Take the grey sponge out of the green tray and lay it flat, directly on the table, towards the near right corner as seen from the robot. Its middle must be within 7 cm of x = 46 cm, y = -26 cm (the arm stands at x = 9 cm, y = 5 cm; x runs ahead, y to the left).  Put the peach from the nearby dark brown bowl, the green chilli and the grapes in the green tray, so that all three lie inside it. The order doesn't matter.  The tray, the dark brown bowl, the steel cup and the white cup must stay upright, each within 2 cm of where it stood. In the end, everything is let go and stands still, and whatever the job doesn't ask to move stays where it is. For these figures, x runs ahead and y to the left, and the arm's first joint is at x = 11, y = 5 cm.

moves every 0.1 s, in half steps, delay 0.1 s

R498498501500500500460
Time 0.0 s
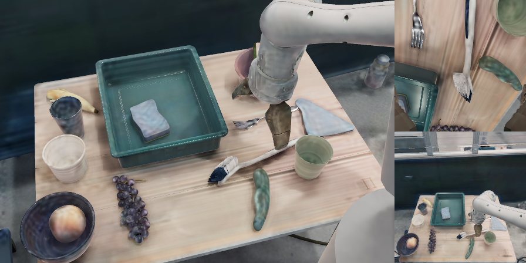C550 R533681403486599496552504415163e607570352

R495498503500500500460
R493496502500500500460
R493496504500500500460
R493496504500500500470
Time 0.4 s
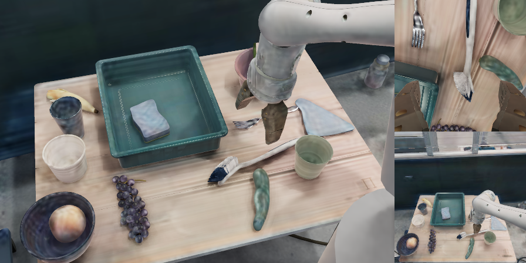C550 R532681404486599496552504415101e606570353

R491496504500500500486
R491496502
R493498502
R498498501
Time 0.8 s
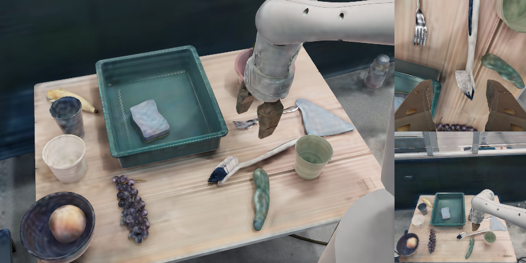C550 R531680404486599496552504415087e606570353

hold
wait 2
R497498505500498500500e497502503
R486500513502490501500e490506514
R469506523504478501500e478514527
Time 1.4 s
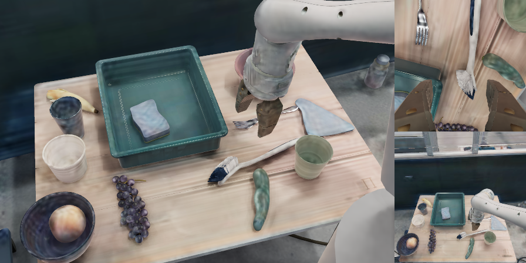C550 R530680405486599496554504416087e605570354

R454510531504468499500e468522541
R440512540506458500500e455530552
R426516544508450500500e445534558
R417520546506446500500e436538561
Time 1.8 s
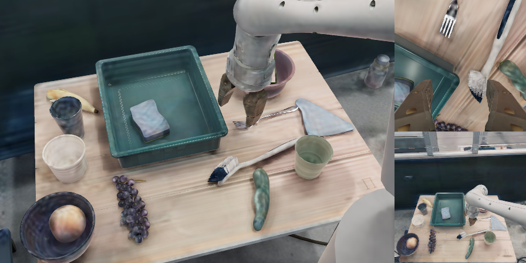C550 R520681414487599498577508437087e596575363

R408524543506442500500e427544565
R402528542507440498500e419546563
R399530537507440496500e411548561
R396532532505440495500e406548556
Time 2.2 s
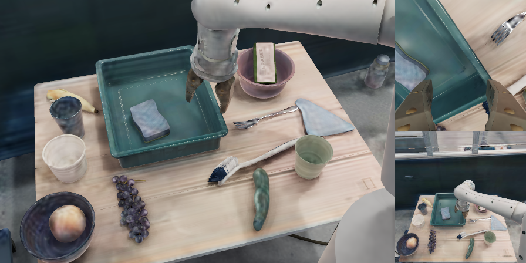C550 R504685423490599498595509471087e583582374

R398534526503440495500e404548549
R403536522503442495500e406546543
R410536513504448493500e410542534
R419534509502454492500e416540527
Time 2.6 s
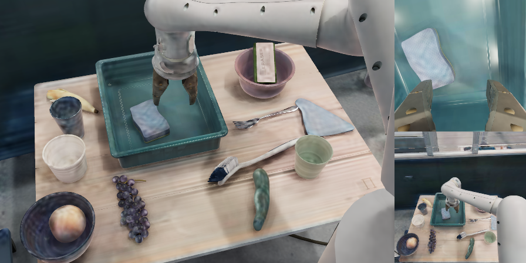C550 R483691430495600500598505519087e564592383

R429532504500458494500e426536521
R444528501502466494500e440530515
R459522499501476496500e456522509
R474514497499486498500e474514505
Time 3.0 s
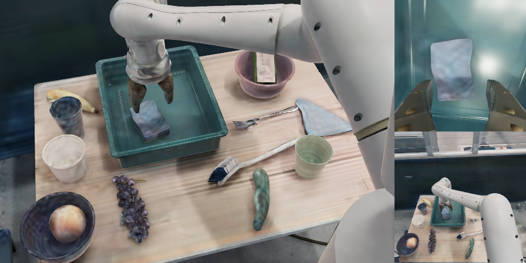C550 R472695431499600500591501541087e552597387

R490508499e487506503
R498504499
hold
hold
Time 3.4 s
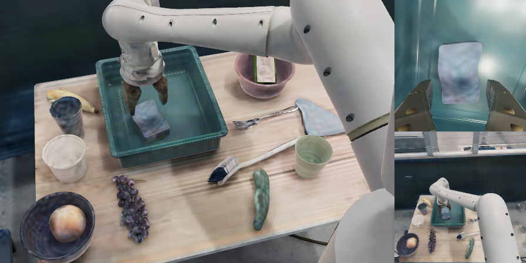C550 R470696431500600499589500545087e549599388

hold
R500514500
R500526500
R500532500
R499532498
R499532498e489498503
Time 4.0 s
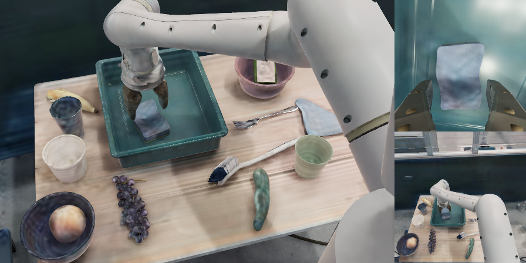C550 R470701431500600499589500545087e548600388

R501534498e489496503
R502528501
R499526498
R501528498
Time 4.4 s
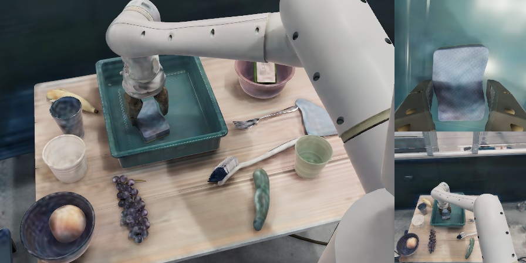C550 R470707431500600499589500545087e547601389

R501524498
R501514498500500500460
R500506500500500500460
R500502500500500500460
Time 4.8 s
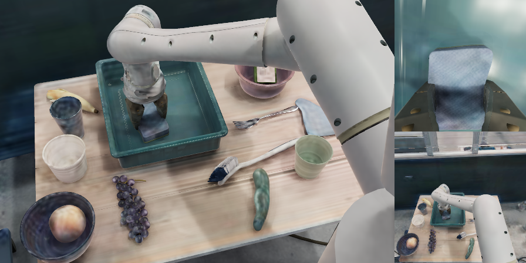C550 R470710431500600499589500545069e547603389

R500502500500500500460
R500502500500500500460
R500502500500500500460
R500488500
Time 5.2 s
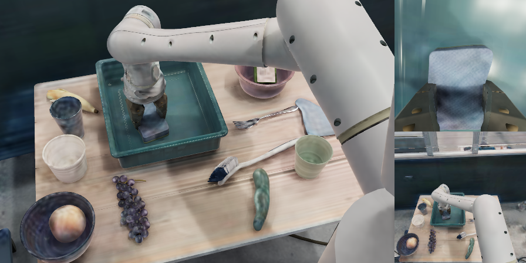C550 R470710431500600499589500545069e547602389

R500476500
R500466500
R500466500e500466494
R502466501e500466494
R499464504
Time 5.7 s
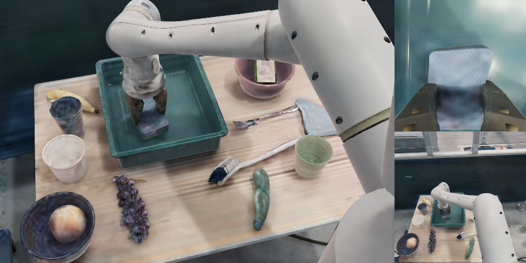C550 R470704431500600499589500545069e547599388

R498466499
R500472500
R498472499
R500468500
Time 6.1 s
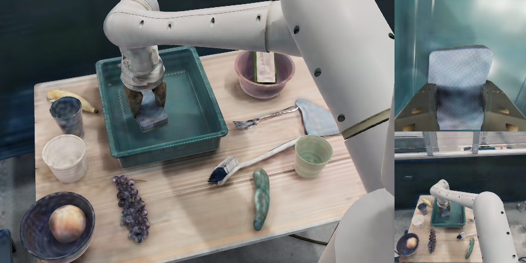C550 R470699431500600499589500545069e547595387

R500466500e500468492
R500464500e498466491
R499464502
R498466499
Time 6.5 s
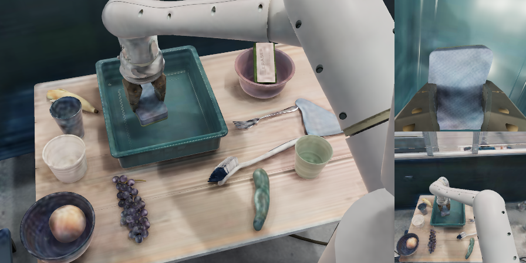C550 R470692431500600499589500545069e547590386

R500468500
R500472500
R498482501e498480493
R498492501e497484495
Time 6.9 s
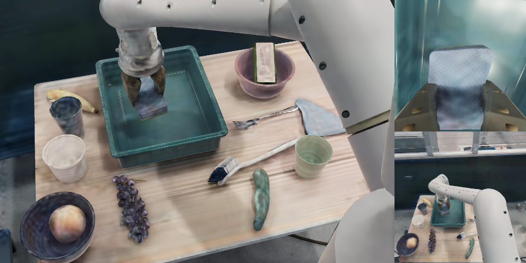C550 R470689431500600499589500545069e547588385

R500496500
R499496498
R500496500
hold
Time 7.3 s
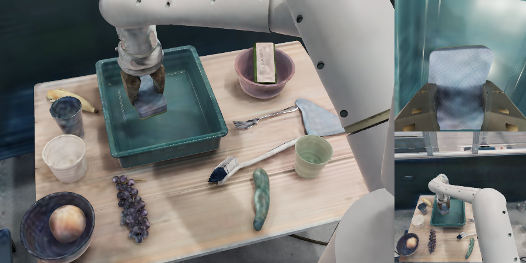C550 R470688431500600499589500545069e547586385

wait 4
R510500501500502500490e511496499
R540498505500512500490e535492495
R584496512501528502490e569486490
R626494515501540502490e603478480
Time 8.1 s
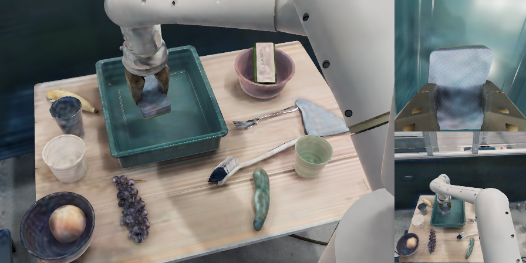C550 R477688431499600499593501537069e554585383

R663492511499550502490e627474468
R688490501499558502490e645470452
R710490488499566502490e659466433
R724490469499570502490e662462413
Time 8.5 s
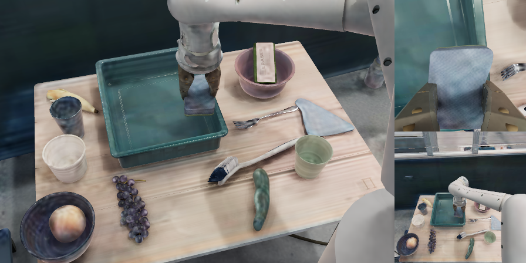C550 R512687431498600499600502497069e579579374

R729490450500574500490e661460394
R724490430500576500490e651460377
R712492412500574500490e636460365
R699492398501574498490e618460356
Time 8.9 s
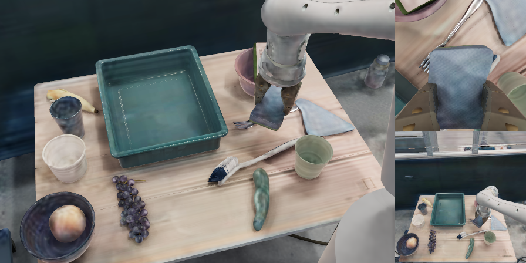C550 R555686416497600500584502446069e608571352

R677494390501570498490e597464356
R650496389499562498490e576468363
R623496396499554498490e556472376
R595496410500544500490e541476395
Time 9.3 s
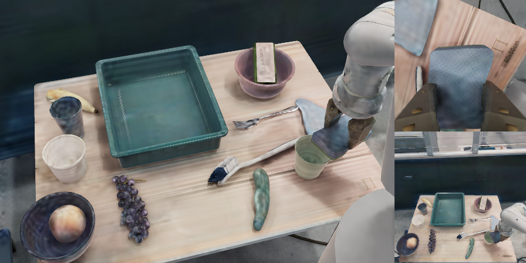C550 R582686397499600500556501417069e623565330

R569498429500534500490e526482418
R542498458500520500490e513490452
R515498483500508500490e505496481
R503498497
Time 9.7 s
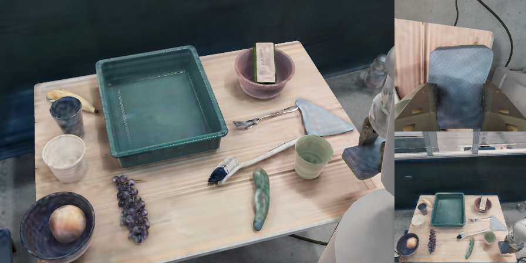C550 R594685384499600500538500407068e628562315

hold
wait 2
R502512501
R502524501
R499532498
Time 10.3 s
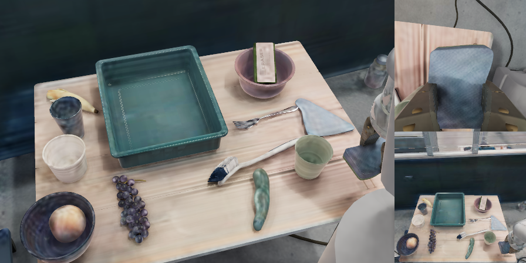C550 R595687385500600500537501407068e629563316

R496534499
R496534499
R496534499
R499534498
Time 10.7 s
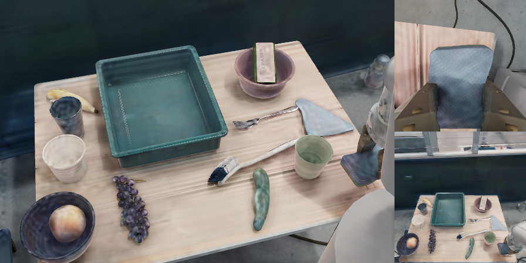C550 R595692385500600500537501407068e630566318

R499530498
R496530499
R496532499
R496534499
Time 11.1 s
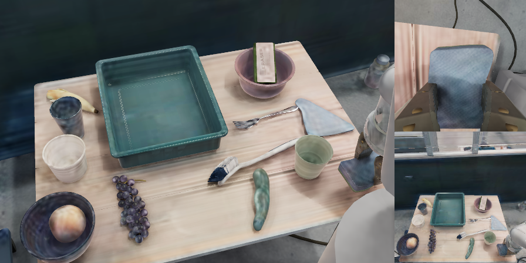C550 R595698385500600501537501407068e631569321

R496534499
R496534499
R497534497
R497534497
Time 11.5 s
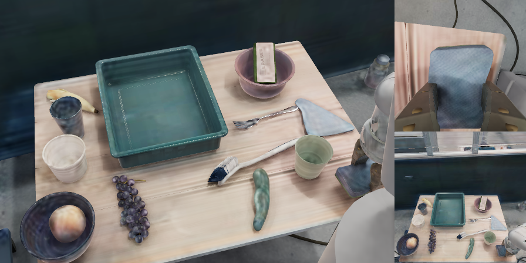C550 R595704385500600501537501407068e632572323

R497530497
R496526499
R498522499
R498514499500500500518
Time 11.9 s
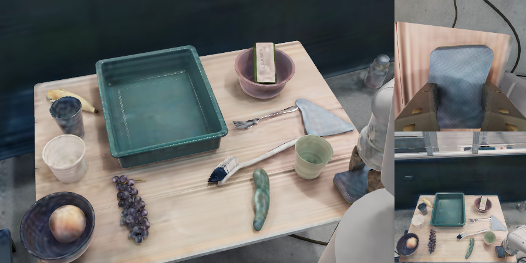C550 R595709385500600500537500407068e632575326

R498506499500500500518
R496504499500498500514
R496504499
R496504501
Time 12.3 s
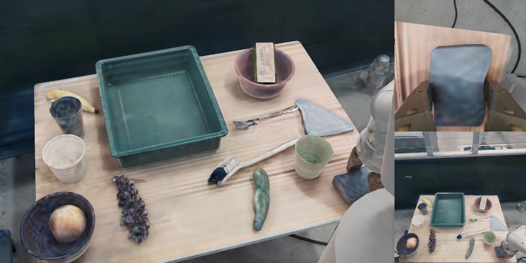C550 R595710384500600500537500407085e633576326

R498502501
hold
R500490500
R500478500
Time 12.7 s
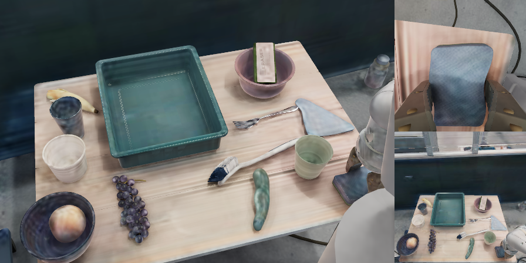C550 R594710384500600500538500407085e632575326

R501468502
R502466501
R502466501
R504466501
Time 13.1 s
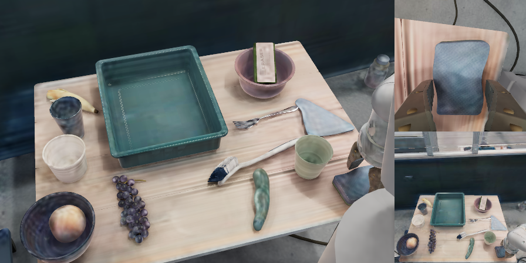C550 R594705384499600500538500407085e632573324

R504466501
R503472503
R503472503500502500473
R501468502500502500473
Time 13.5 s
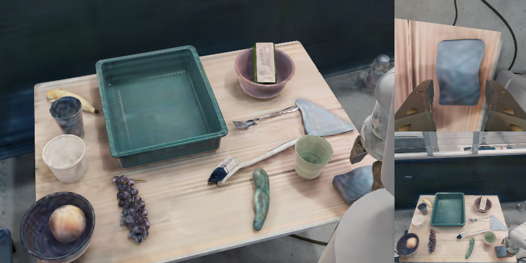C550 R594699384499600500538500407073e631569321

R503466503502500501485
R503466503
R506466502
R503464503
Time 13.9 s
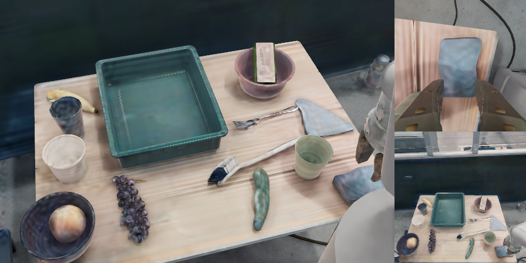C550 R594693384499600500538500407058e630566318

R503464503
R501472502
R501484502
R501492502
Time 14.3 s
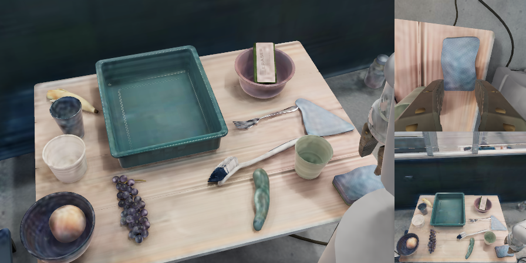C550 R594688384499600500538501407058e629564316

R504494501
R502496501
hold
hold
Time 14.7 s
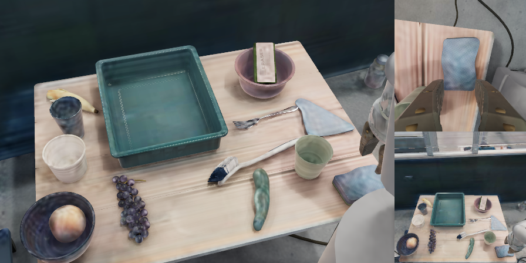C550 R594688384499600500538501407058e628563317

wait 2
R482500504500492500500e493496512
R435500510500468500500e475490541
R373504509500438500500e447482575
R328506501500414500500e422476597
R309506486500402500500e404472605
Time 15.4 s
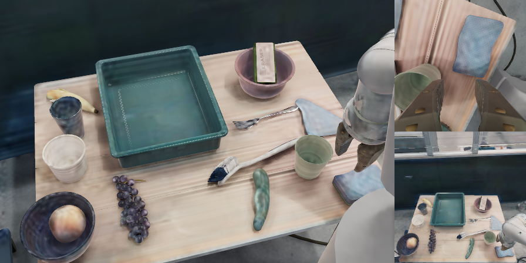C550 R573688386499600500570501429058e619560327

R314506469501400498500e395470598
R337506458501408498500e397474582
R375504458500426500500e414478560
R423504469500454500500e443486534
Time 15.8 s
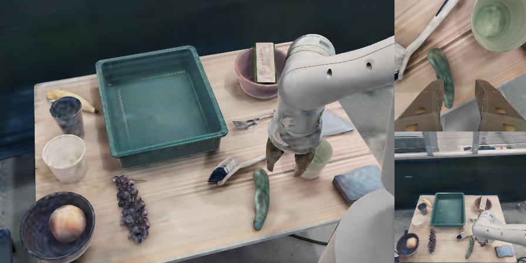C550 R541690378499600499599501484058e603555342

R469502485501482498500e475494516
R493502496
hold
hold
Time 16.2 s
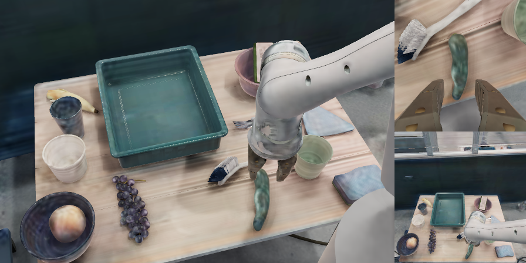C550 R537690377500600500600500492058e598555347

hold
R500522500e498512516
R500560500e493536542
R498572493e493544550
R499544489e494526529
R500514494
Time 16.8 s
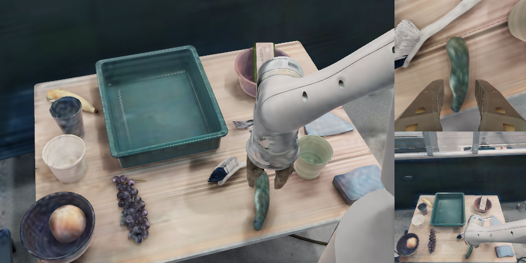C550 R537699377500600500600500492058e597559352

hold
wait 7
R500512500
R500524500
R499530498
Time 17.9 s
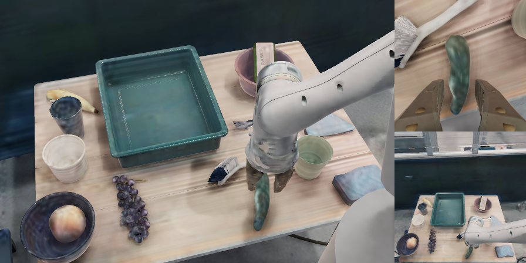C550 R538702377500600500600500492058e597562354

R499530498
R500530500
R500530500
R501520498
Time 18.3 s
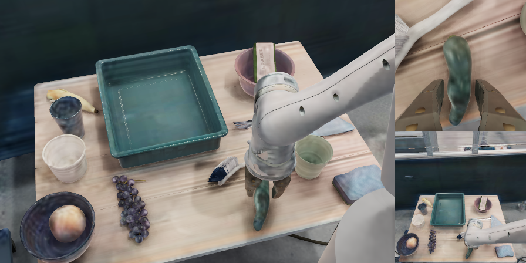C550 R538708377500600500600500492058e596565358

R499514498
R500516500
R500510500500500500460
R500504500500500500460
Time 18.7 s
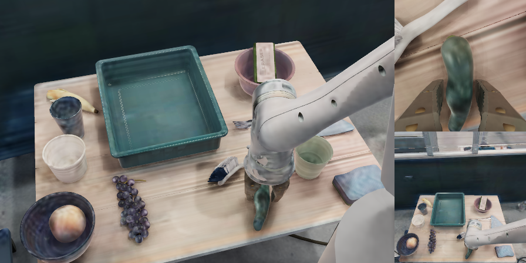C550 R537711377500600500600500492044e595567360

R499500502500500500460
R499500502500500500466
R499500502500500500466
R499500502500500500467
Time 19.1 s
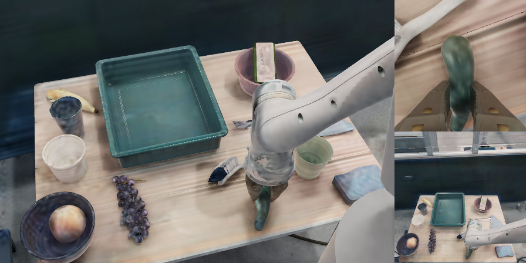C550 R537711377500600500600500493034e595567360

R499488502
R499476502
R501466504
R501466504
R501466504
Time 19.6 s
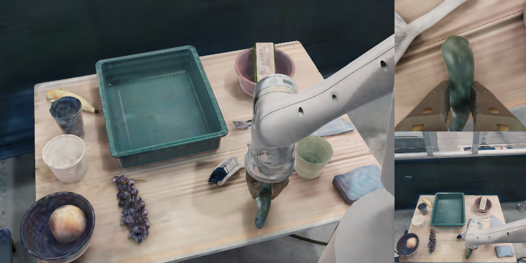C550 R537706376500600499600500493034e596564357

R501466504
R500466506
R500472506
R501472504
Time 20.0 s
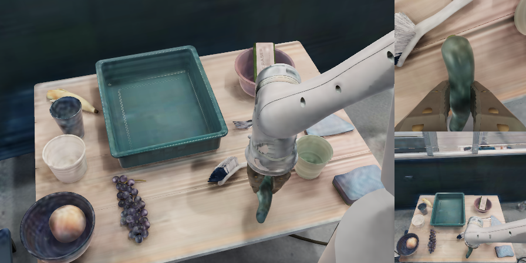C550 R537701376500600499600500493034e597561353

R501468502
R501466504
R500466506
R500466506
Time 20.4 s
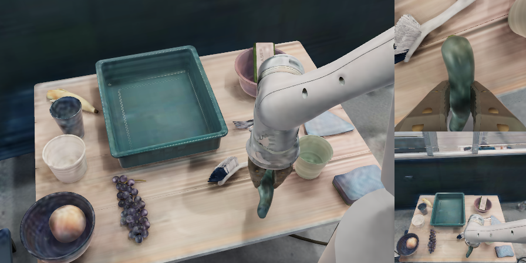C550 R537695376500600499600500493034e597557349

R501464504
R501464504
R501472504
R501484504
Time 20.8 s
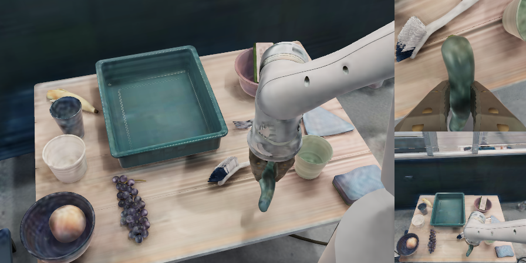C550 R537689376500600499600500493034e598554346

R501492502
R501496502
R499496502
R499496502
hold
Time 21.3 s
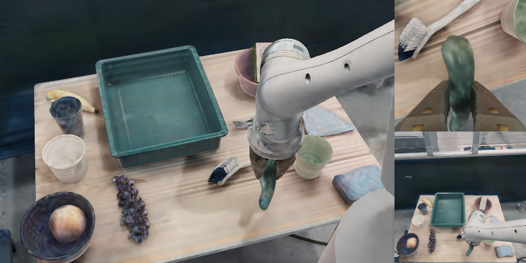C550 R537689376500600499600500493034e598554345

hold
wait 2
R491498510e499504504
R466494534501500502490e492516523
R431492562503500505490e478532550
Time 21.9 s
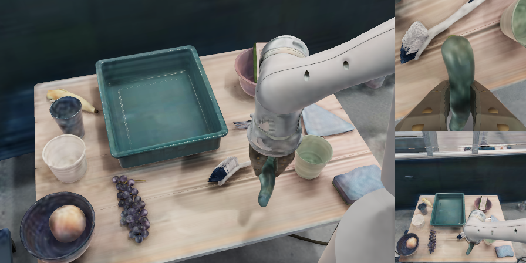C550 R535687380500600500600500492034e597556348

R404490588502500507490e464550571
R385492604502502507490e451564588
R381498613501504504490e439576595
R381504613497508503490e428584597
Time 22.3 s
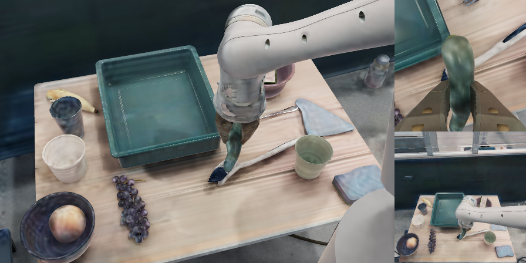C550 R515684402497600504599504489034e589566361

R388512607496510501490e422586591
R406522595496512499490e419584578
R421530578494512498490e422580566
R440532562495510497490e432570552
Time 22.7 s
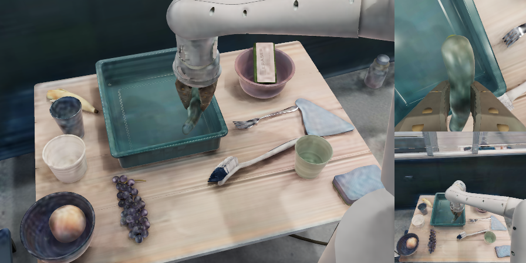C550 R497685424497600502598503480034e575581376

R458530542495508495490e445556537
R471522521495504497490e463536523
R484514506e483516510
R494508498
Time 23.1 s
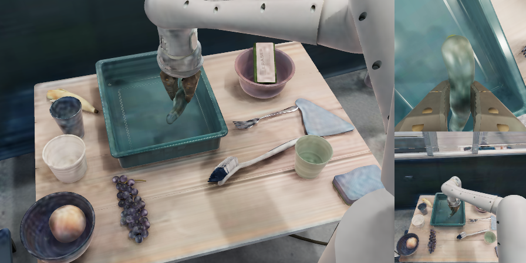C550 R491688430500600500597500476034e567589382

R499506498
R499506498
R499506498
R499506498
R499504498
hold
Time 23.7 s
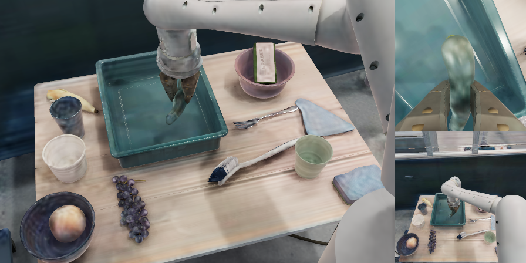C550 R491689430500600499597500476034e566590383

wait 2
R498512499
R500524500
R500530500
R502530499
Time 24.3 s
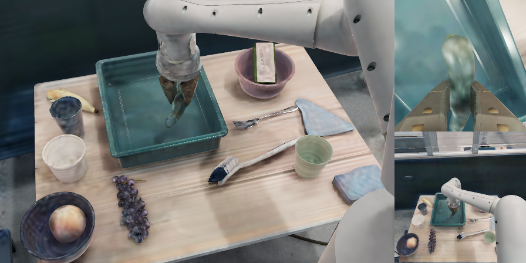C550 R491693430500600499597500476034e566591383

R501530498e491498504
R502530501e491496504
R501514502
R500514500
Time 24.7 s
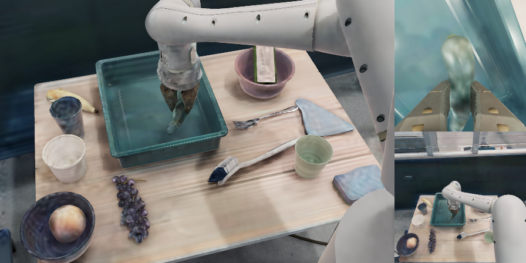C550 R491698430500600499597500476034e565592384

R500524500
R502530501
R500532500
R500530500
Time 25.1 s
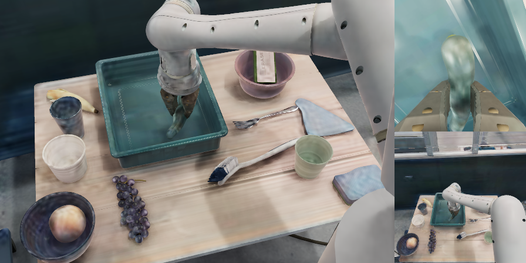C550 R491703430500600499597500476034e564595385

R500530500
R502518501
R502514501
R499514502
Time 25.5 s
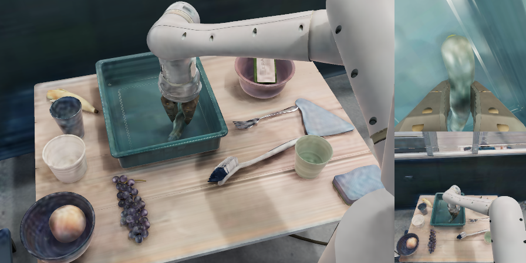C550 R491708430500600499597500476034e563597386

R500512500502502501517
R499504502502502501517
R502500501500500500514
hold
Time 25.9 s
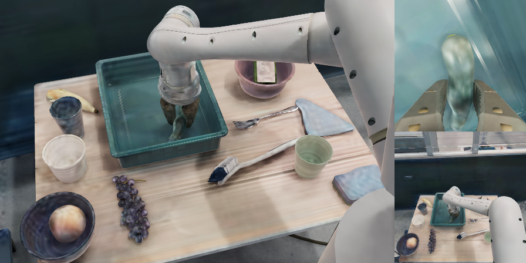C550 R491709430500600500597500476049e563598386

hold
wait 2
R501486502
R502474501
R499466504
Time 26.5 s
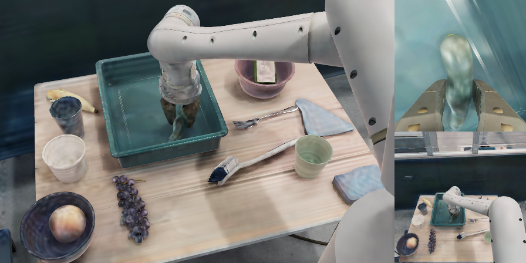C550 R491707429500600499597500476050e564597386

R499466504
R499466502
R499466502
R499468502500500500528
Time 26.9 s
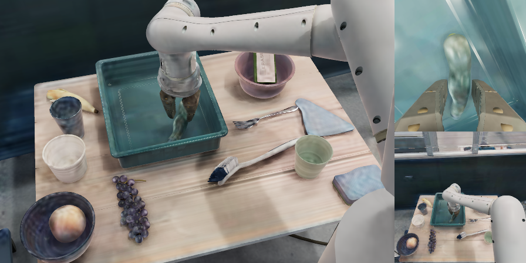C550 R491701430500600499597500476050e564594385

R499468502500500500528
R499466504502500501516e498470491
R499464504e496468491
R499464504
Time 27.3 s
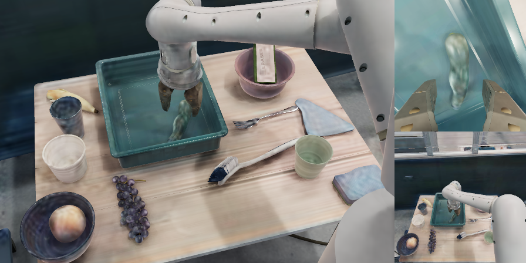C550 R491696430499600499597500475078e565590383

R498466501
R498468499
R496472499
R498484501
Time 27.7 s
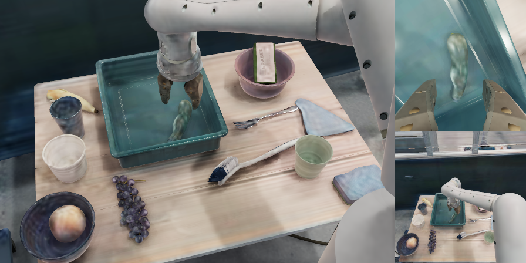C550 R491690430500600499597500475078e565586382

R499492502
R499496502
R499496502
R499496502
hold
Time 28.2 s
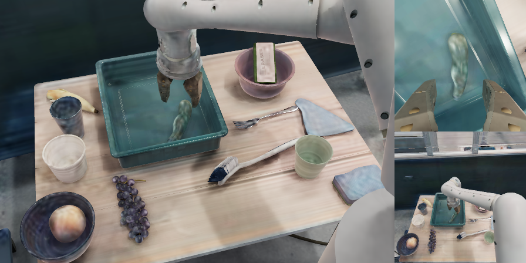C550 R491689430500600500597500476078e565586382

hold
hold
R484498483500496500500e492494498
R448496440499482502500e476480496
R406494381501464502500e455462490
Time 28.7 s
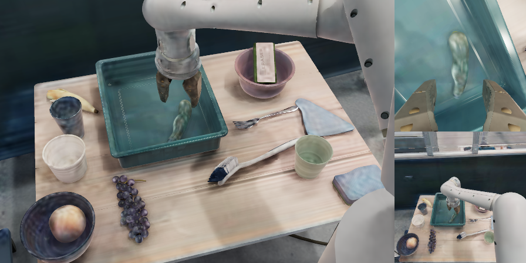C550 R487689425499600499598501480078e562583381

R388490333501452502500e438448485
R395490304499446502500e431440479
R425494300500446500500e433440474
R458500317502450499500e439444471
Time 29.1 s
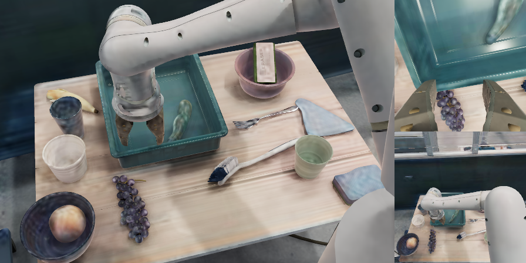C550 R468688388498600498599502516078e552574378

R485502357503460497500e453454475
R497502412501476496500e469472483
R499500465501490498500e488488493
R498500491
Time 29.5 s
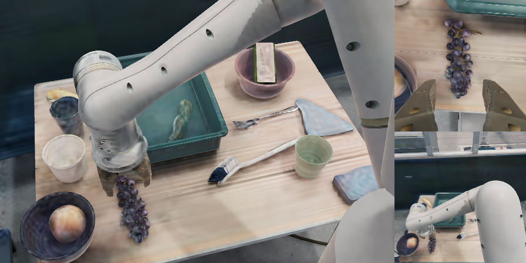C550 R466689368500600499594500534078e545567374

hold
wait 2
R501528498e494514509
R501576498e477540525
R503590495e471550530
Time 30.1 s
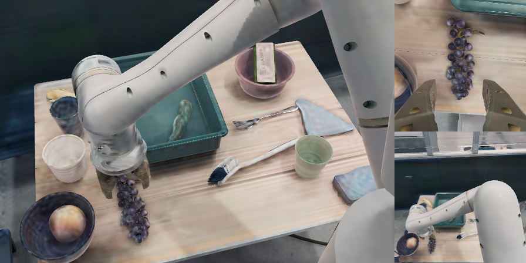C550 R465694369499600501594501534078e543569375

R506554493e483530516
R503518495
R501504498
hold
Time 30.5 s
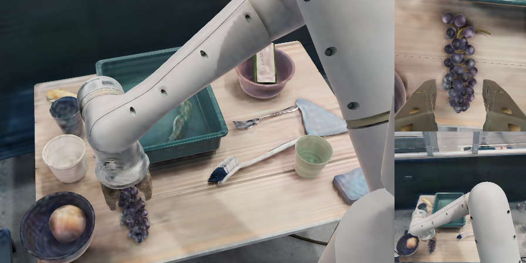C550 R466701368500600499594500535078e540574378

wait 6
R502512501
R502524501
R502530499
R501530498
R501530498
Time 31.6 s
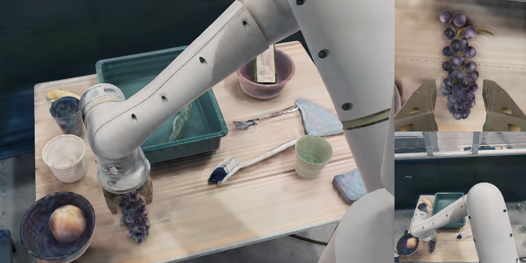C550 R466706368500600500594500534078e538577380

R501524498
R501520498
R500518500
R500510500500500500460
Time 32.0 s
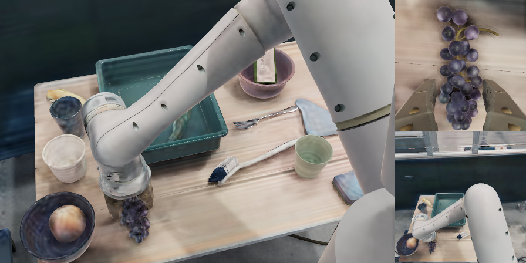C550 R466711368500600499594500535078e537579381

R500504500500500500460
R500500500500500500460
R500500500500500500460
R500500500500500500460
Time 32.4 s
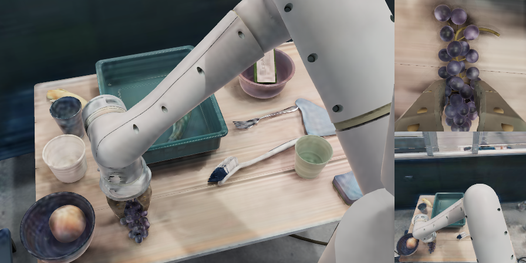C550 R466711368500600499594500535051e536580381

R500500500500500500460
R501488498
R501476496
R501466496
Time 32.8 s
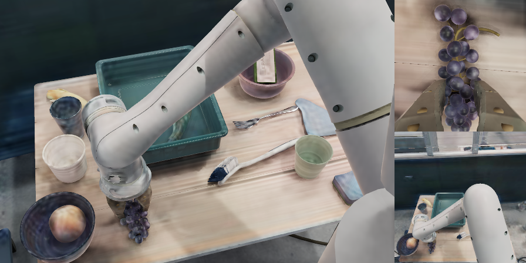C550 R466710367500600499594500534051e537579381

R502466499
R502466499
R502478501
R501478502
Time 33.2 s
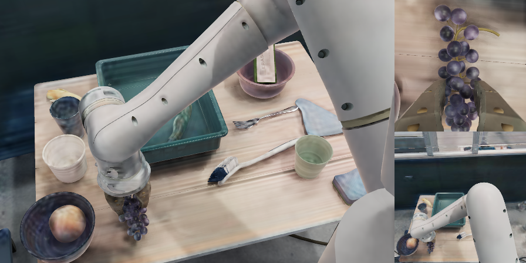C550 R466705366500600499594500534051e539575379

R501472502
R499466504
R499466504
R499464504
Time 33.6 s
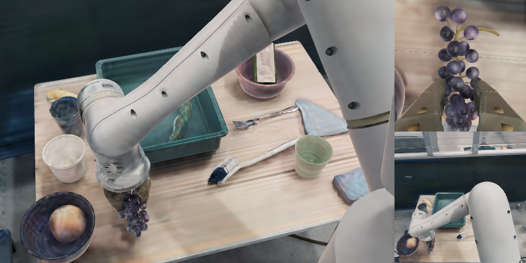C550 R467699366501600499594500535051e541572377

R499466504
R498466506
R498466506
R497464505
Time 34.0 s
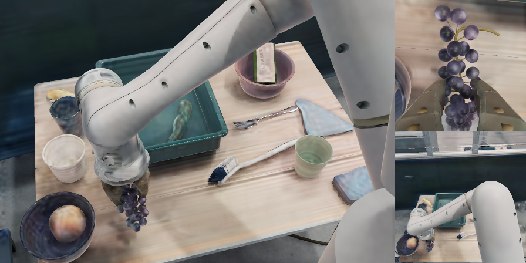C550 R467693366501600499594500535051e543569375

R497464503
R497464503
R499468504
R499480504
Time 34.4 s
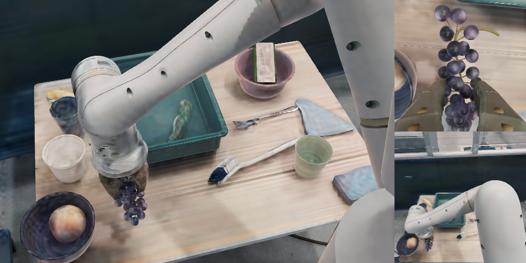C550 R467688366501600499594500535051e544566374

R499490504
R499494504
R499494504
R499496502
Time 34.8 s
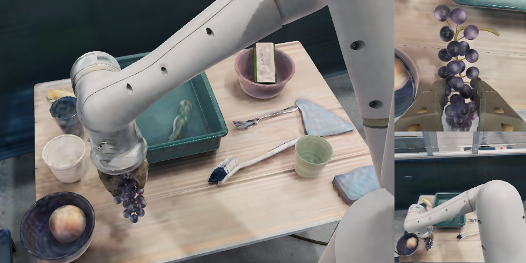C550 R467687367500600499594500535051e545565373

hold
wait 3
R496498507499502502490e502502501
R484498527499510502490e500510506
R472498557499520502490e496522515
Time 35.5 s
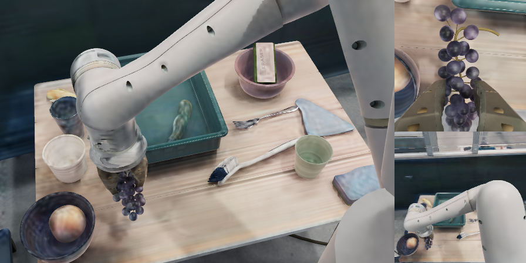C550 R465685369499600499595501532051e545567374

R466500586498528501490e492534523
R466502611497534503490e490544528
R473506631497540503490e490552530
R487512648496544501490e489558532
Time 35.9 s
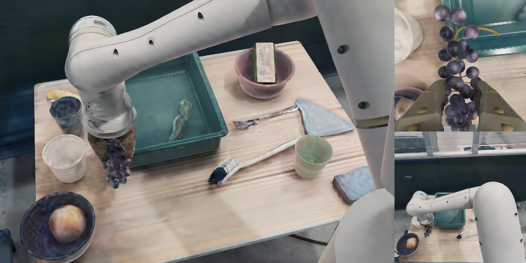C550 R458684391497600499600503509051e544574378

R505516659498548499490e489562532
R521522659499548498490e490562530
R537524655499546496490e490562528
R549524642499542496490e491560525
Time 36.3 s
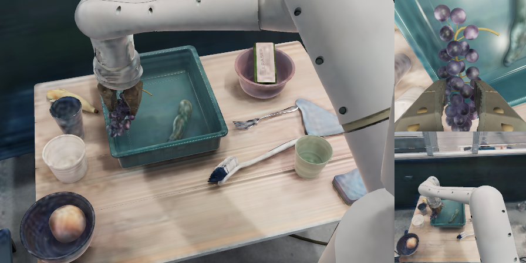C550 R462685425497600499597502475051e542585384

R551522619499536498490e492554521
R550520598501530496490e493544517
R541518571501524496490e495534511
R525514540501514498490e496522507
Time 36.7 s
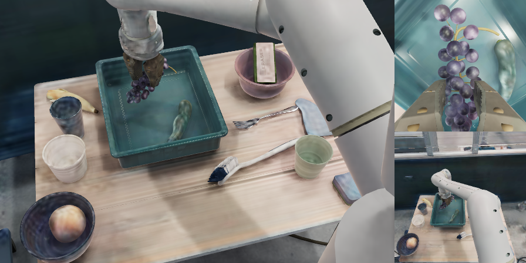C550 R472688446499600500588501453051e542593387

R509510513e497510503
R502506501
R502506501
R500506500
R500506500
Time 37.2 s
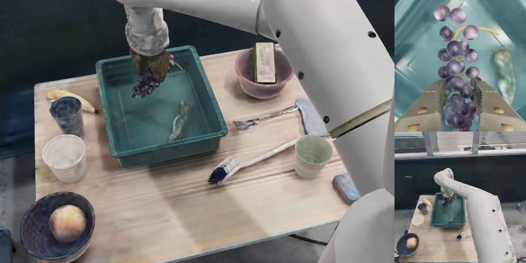C550 R473688448499600500588501452051e541595388

hold
hold
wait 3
R500512500
R500524500
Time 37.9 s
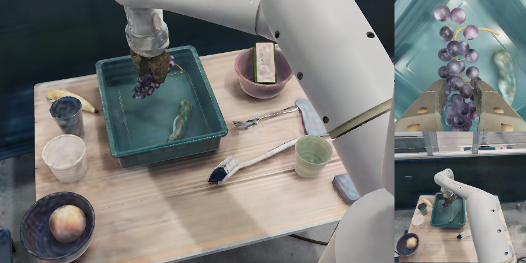C550 R473689448499600500588501452051e541596388

R502530499
R503532497
R503532497e491502502
R502532499e489500501
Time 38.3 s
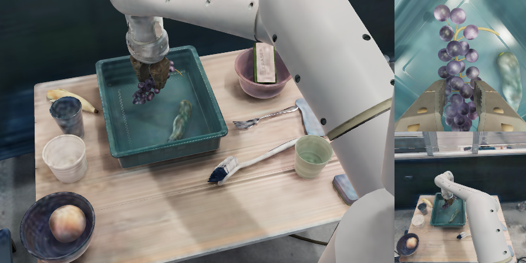C550 R473696448499600500587501451051e540598389

R502518499
R499520496
R501526498
R501532498
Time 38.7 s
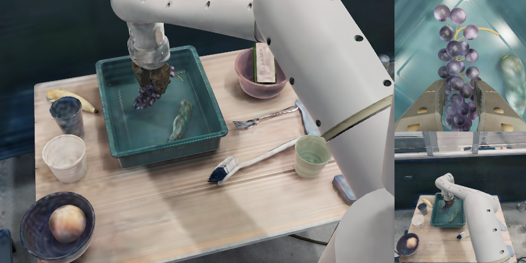C550 R473700448499600500588501452051e539599389

R501530498
R501530498
R501530498
R501520498
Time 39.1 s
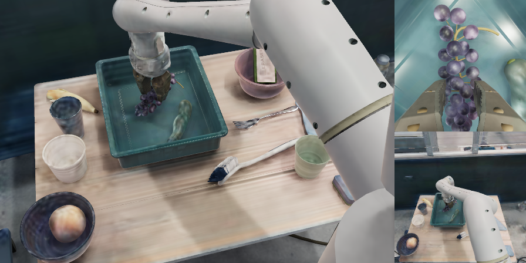C550 R473706448499600500588501452051e539601390

R500514500
R500516500e491500502
R500512500500500500517e492498500
R501504498499500498517
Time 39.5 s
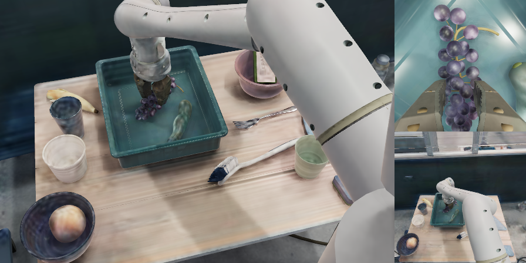C550 R473709448499600500587501452053e538602390

R499500498498500499514
hold
hold
hold
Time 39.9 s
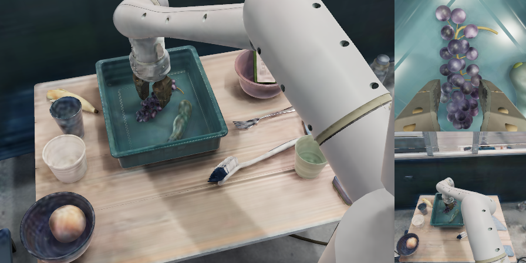C550 R473709448500600500587500452067e537602390

hold
R501488498
R502476499
R500468500
R500466500
R500466500
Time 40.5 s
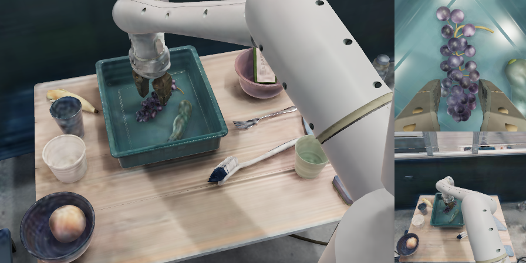C550 R473704448500600499588500452067e538600390

R499466502
R501466502
R499472502
R499470502502500501515
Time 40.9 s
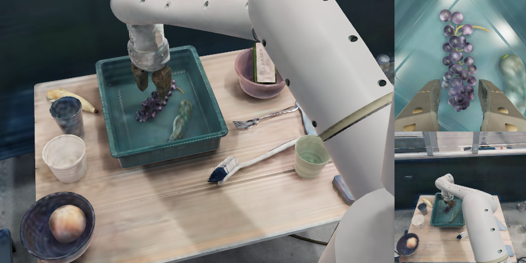C550 R473699448500600499588500452067e538597389

R500468500502500501515
R500466500500500500508
R502466501e498470493
R499466504e496468493
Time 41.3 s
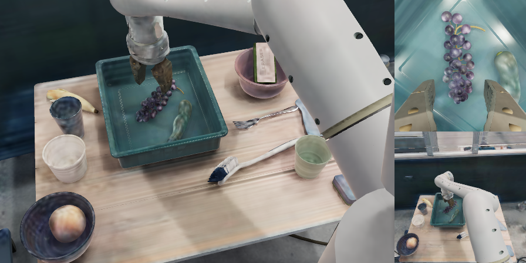C550 R473693447500600498587499451082e539594388

R497464505
R496466501
R498472499
R499482502
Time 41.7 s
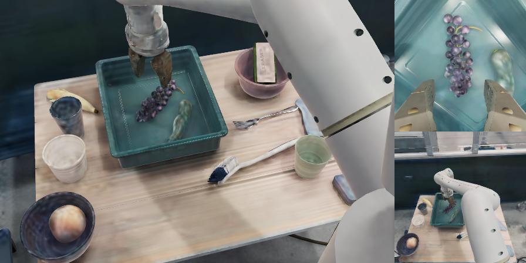C550 R473687448500600499588500452082e538590387

R498492501
R498496499
R499496502
R499496502
R500496500
hold
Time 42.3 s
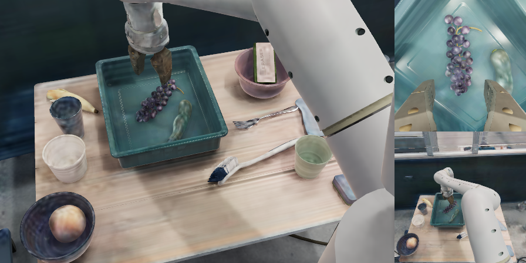C550 R473687448500600499588500452082e538589387

hold
hold
hold
R489502489e498496499
R462504457e489492495
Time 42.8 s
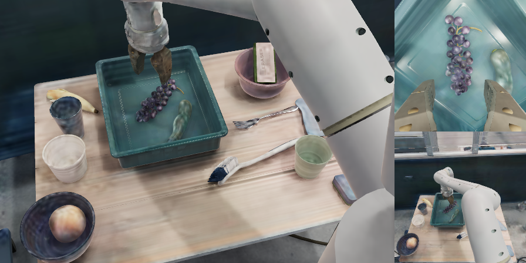C550 R473687447500600499587500451082e537588386

R424506411498500501500e475484491
R395504368496498501500e462476486
R382500331496494499500e451472481
R381494304498492499500e447468475
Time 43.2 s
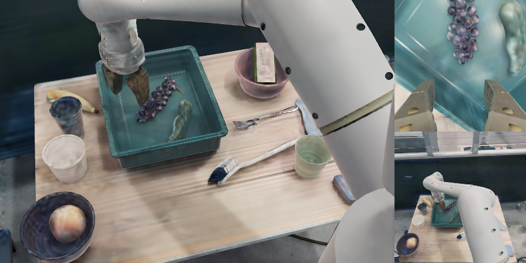C550 R455688422501600497587498450082e532584384

R392490287499490502500e448464471
R412486282499488502500e448462469
R437482288502488501500e451464468
R458482309504488501500e456468470
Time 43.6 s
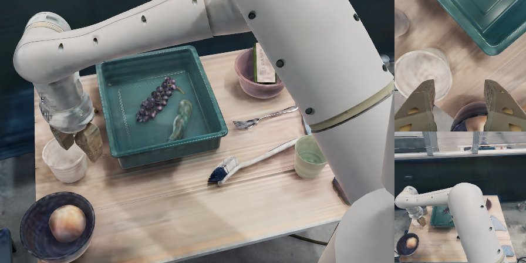C550 R438686379501600497589498454082e522578378

R477484340503490503500e464472472
R489488381503492503500e475478479
R496492431503494503500e483486485
R495496472e493494494
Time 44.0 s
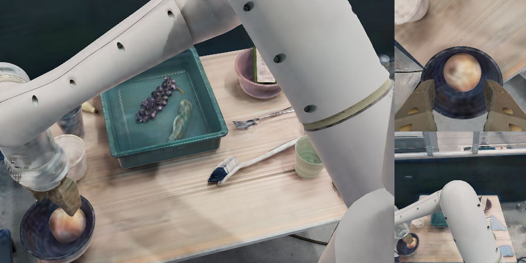C550 R435684353500600499591500458082e517574374

R497498495
hold
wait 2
R498512499
R500524500
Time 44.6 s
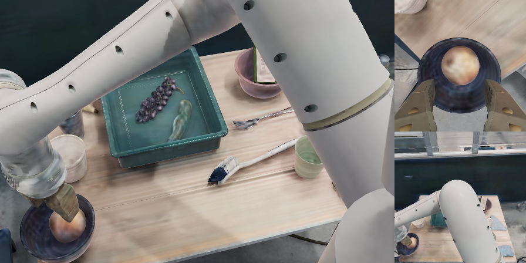C550 R434684353499600500591501459082e516573374

R502534499
R502534499
R502534499
R502524499
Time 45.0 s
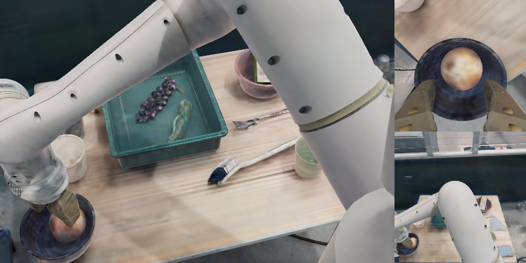C550 R434690353499600500591501459082e514576375

R504526499
R502530501
R504534499
R502534499
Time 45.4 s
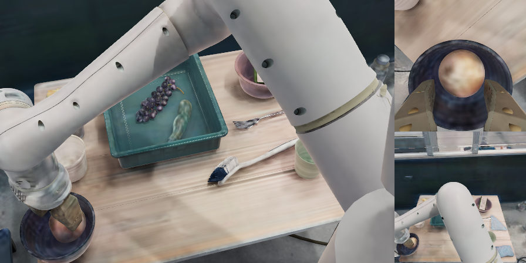C550 R434695353499600500591501459082e513578376

R502534499
R502526499
R502520499
R502520499
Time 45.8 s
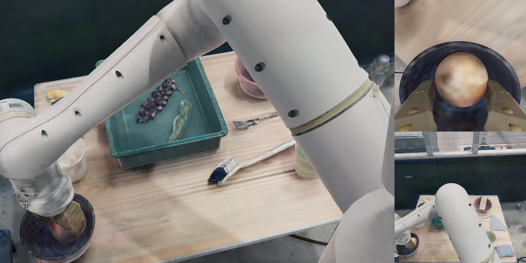C550 R434700353499600500591501459082e511581377

R502516499501500498460
R502508499499500498460
R502504501498500499460
R503504503500500500460
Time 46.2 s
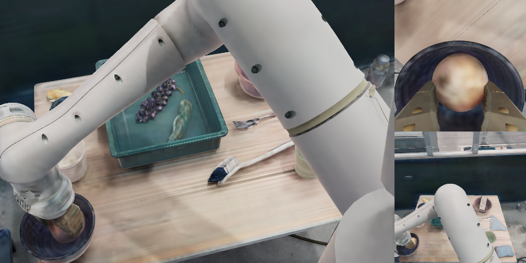C550 R434701352499600500591501459068e511582377

R503504503500500500460
R503504503500500500460
R503492503
R502480501
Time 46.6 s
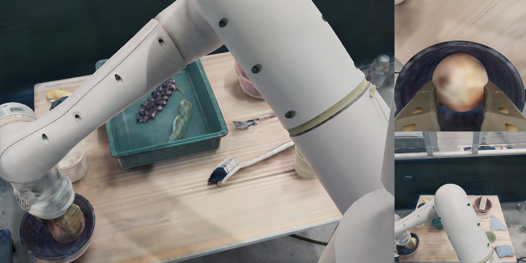C550 R434701352499600500591501459068e511582377

R502470501
R498464499
R498464501
R498464501
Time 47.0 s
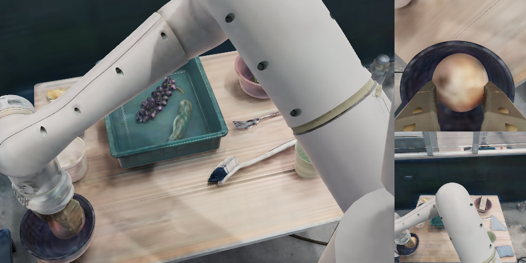C550 R435696352500600500591500459067e513579376

R496464501
R496470501
R496470501
R498468501
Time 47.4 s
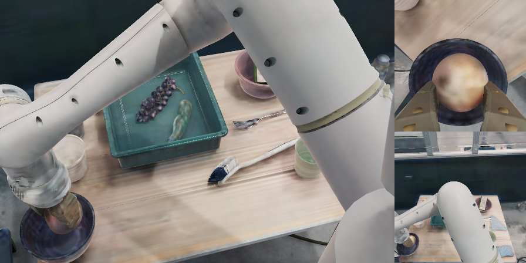C550 R435690352500600500591500459067e514576375

R498464501
R498464501
R496464501
R496464501
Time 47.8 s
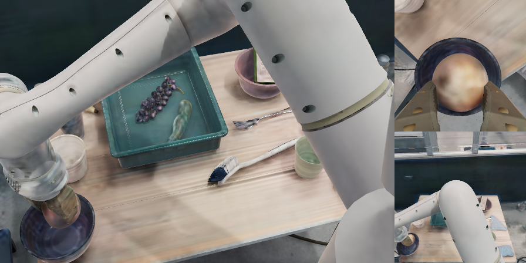C550 R435684352500600500591500459067e516573374

R496464501
R498470501
R498482499
R498490499
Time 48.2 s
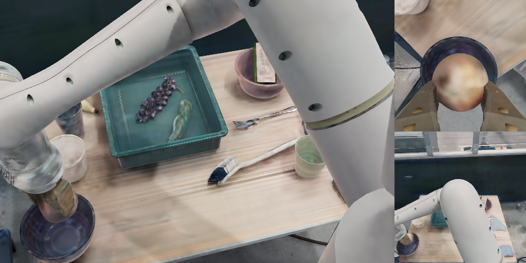C550 R435680353499600500591500459067e517571373

R498494499
R498494499
R498494499
R498496499
hold
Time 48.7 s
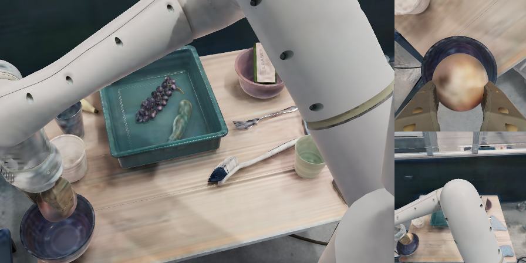C550 R435679352499600500591501459067e518571373

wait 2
R505498536500514500490e514508508
R527496631500550500490e558528530
R574502740500590500490e609552548
R636510794498612499490e646564552
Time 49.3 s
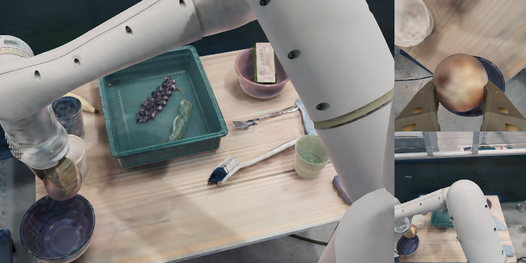C550 R439677377498600501573502431067e527575377

R604514681498570499490e597542530
R614518647498558499490e586536519
R598512620498552499490e569532512
R576512580501532498490e550520507
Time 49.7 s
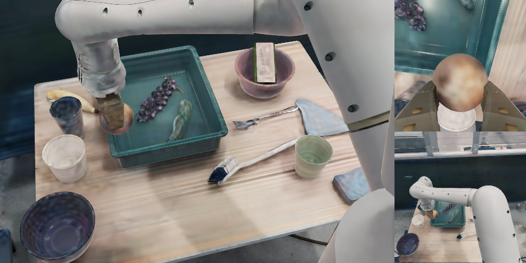C550 R463678413499600501531501405067e544582382

R517508513498508499490
R499504496
R500504500
R500506500
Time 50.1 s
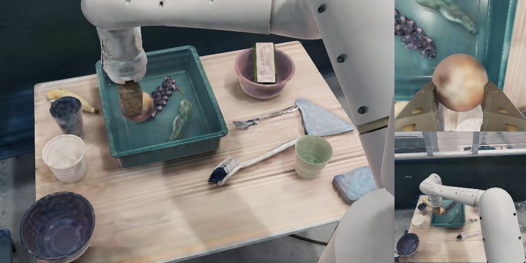C550 R465679415499600500527500404067e549584383

R501506498
hold
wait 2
R500514500
R498524499
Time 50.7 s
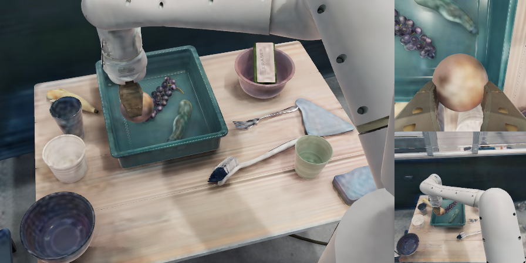C550 R465680415499600500527500404067e549585383

R501530498
R501532498e489498501
R500532500e489496501
R499526502
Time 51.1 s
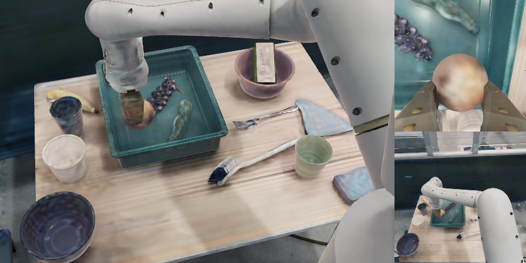C550 R465687415499600500527500404067e548586384

R498524499
R501530498
R501530498
R501532498
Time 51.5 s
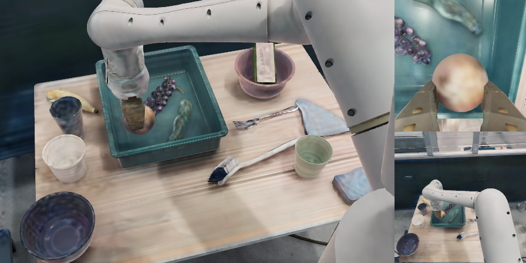C550 R465692415499600500527500404067e547588385

R498532499
R499532498
R499530498
R501528498
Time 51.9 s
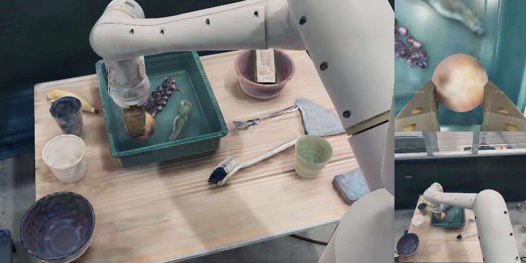C550 R465698415499600500527500404067e546591386

R500524500
R500522500
R498512499500500500517
R498504499500500500517
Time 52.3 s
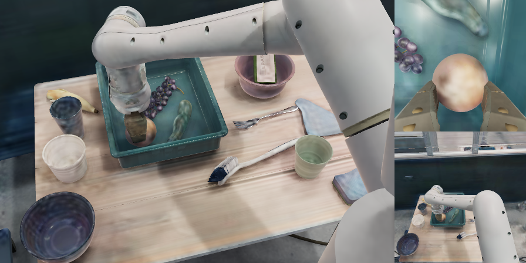C550 R465702415499600500527500404068e546593387

R498500499502500501514
hold
hold
hold
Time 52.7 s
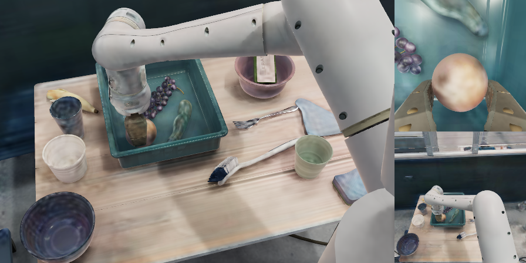C550 R465702415499600500527500404084e546593386

hold
R499486502
R500476500
R500470500
R502470501
R504474501
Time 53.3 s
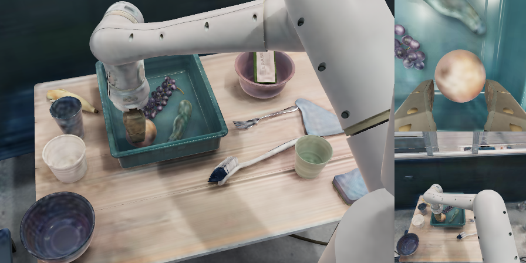C550 R465698415499600500527501404084e546591386

R503474503
R501472502
R501468502
R501468502e498474491
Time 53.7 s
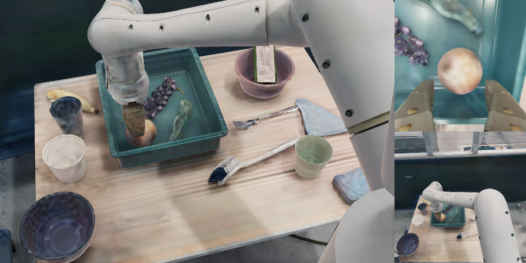C550 R465692415499600500527501404084e547587385

R501474502e498476493
R499474502501498498521
R500472500500498500521
R499470502500500500511
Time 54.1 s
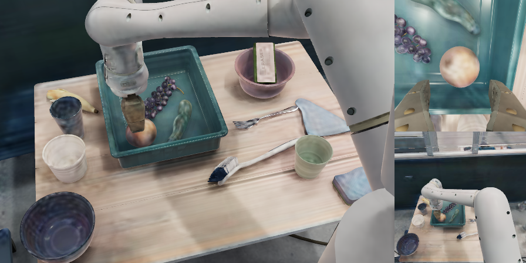C550 R465687415500600500528500404098e547584383

R501468502
R499468502
R498468499
R498468499e497472489
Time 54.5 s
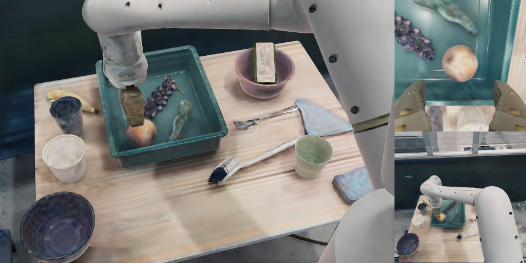C550 R465681415500600500527500404104e547581382

R499474502e495472488
R499486504
hold
hold
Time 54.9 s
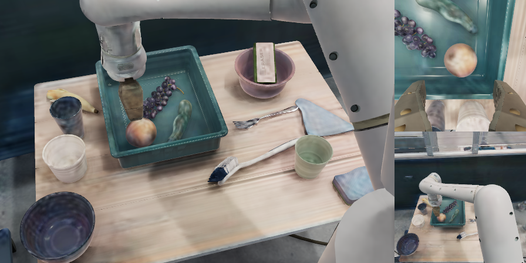C550 R465677415500600500527500404104e547577381

hold
hold
hold
hold
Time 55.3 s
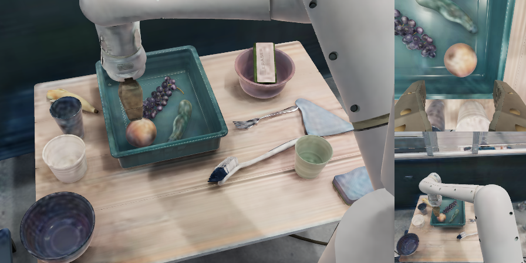C550 R465677415500600500527500404104e547577381

hold
hold
hold
hold
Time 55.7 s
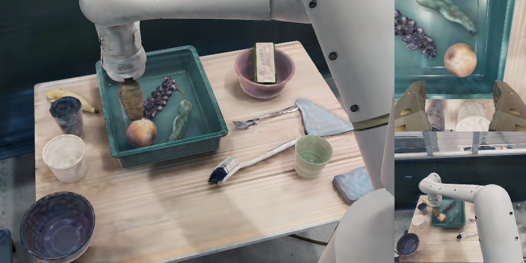C550 R465677415500600500527500404104e546577381

hold
hold
hold
hold
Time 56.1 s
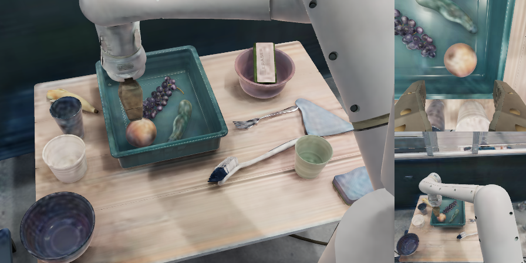C550 R465677415500600500527500404104e546577381

done
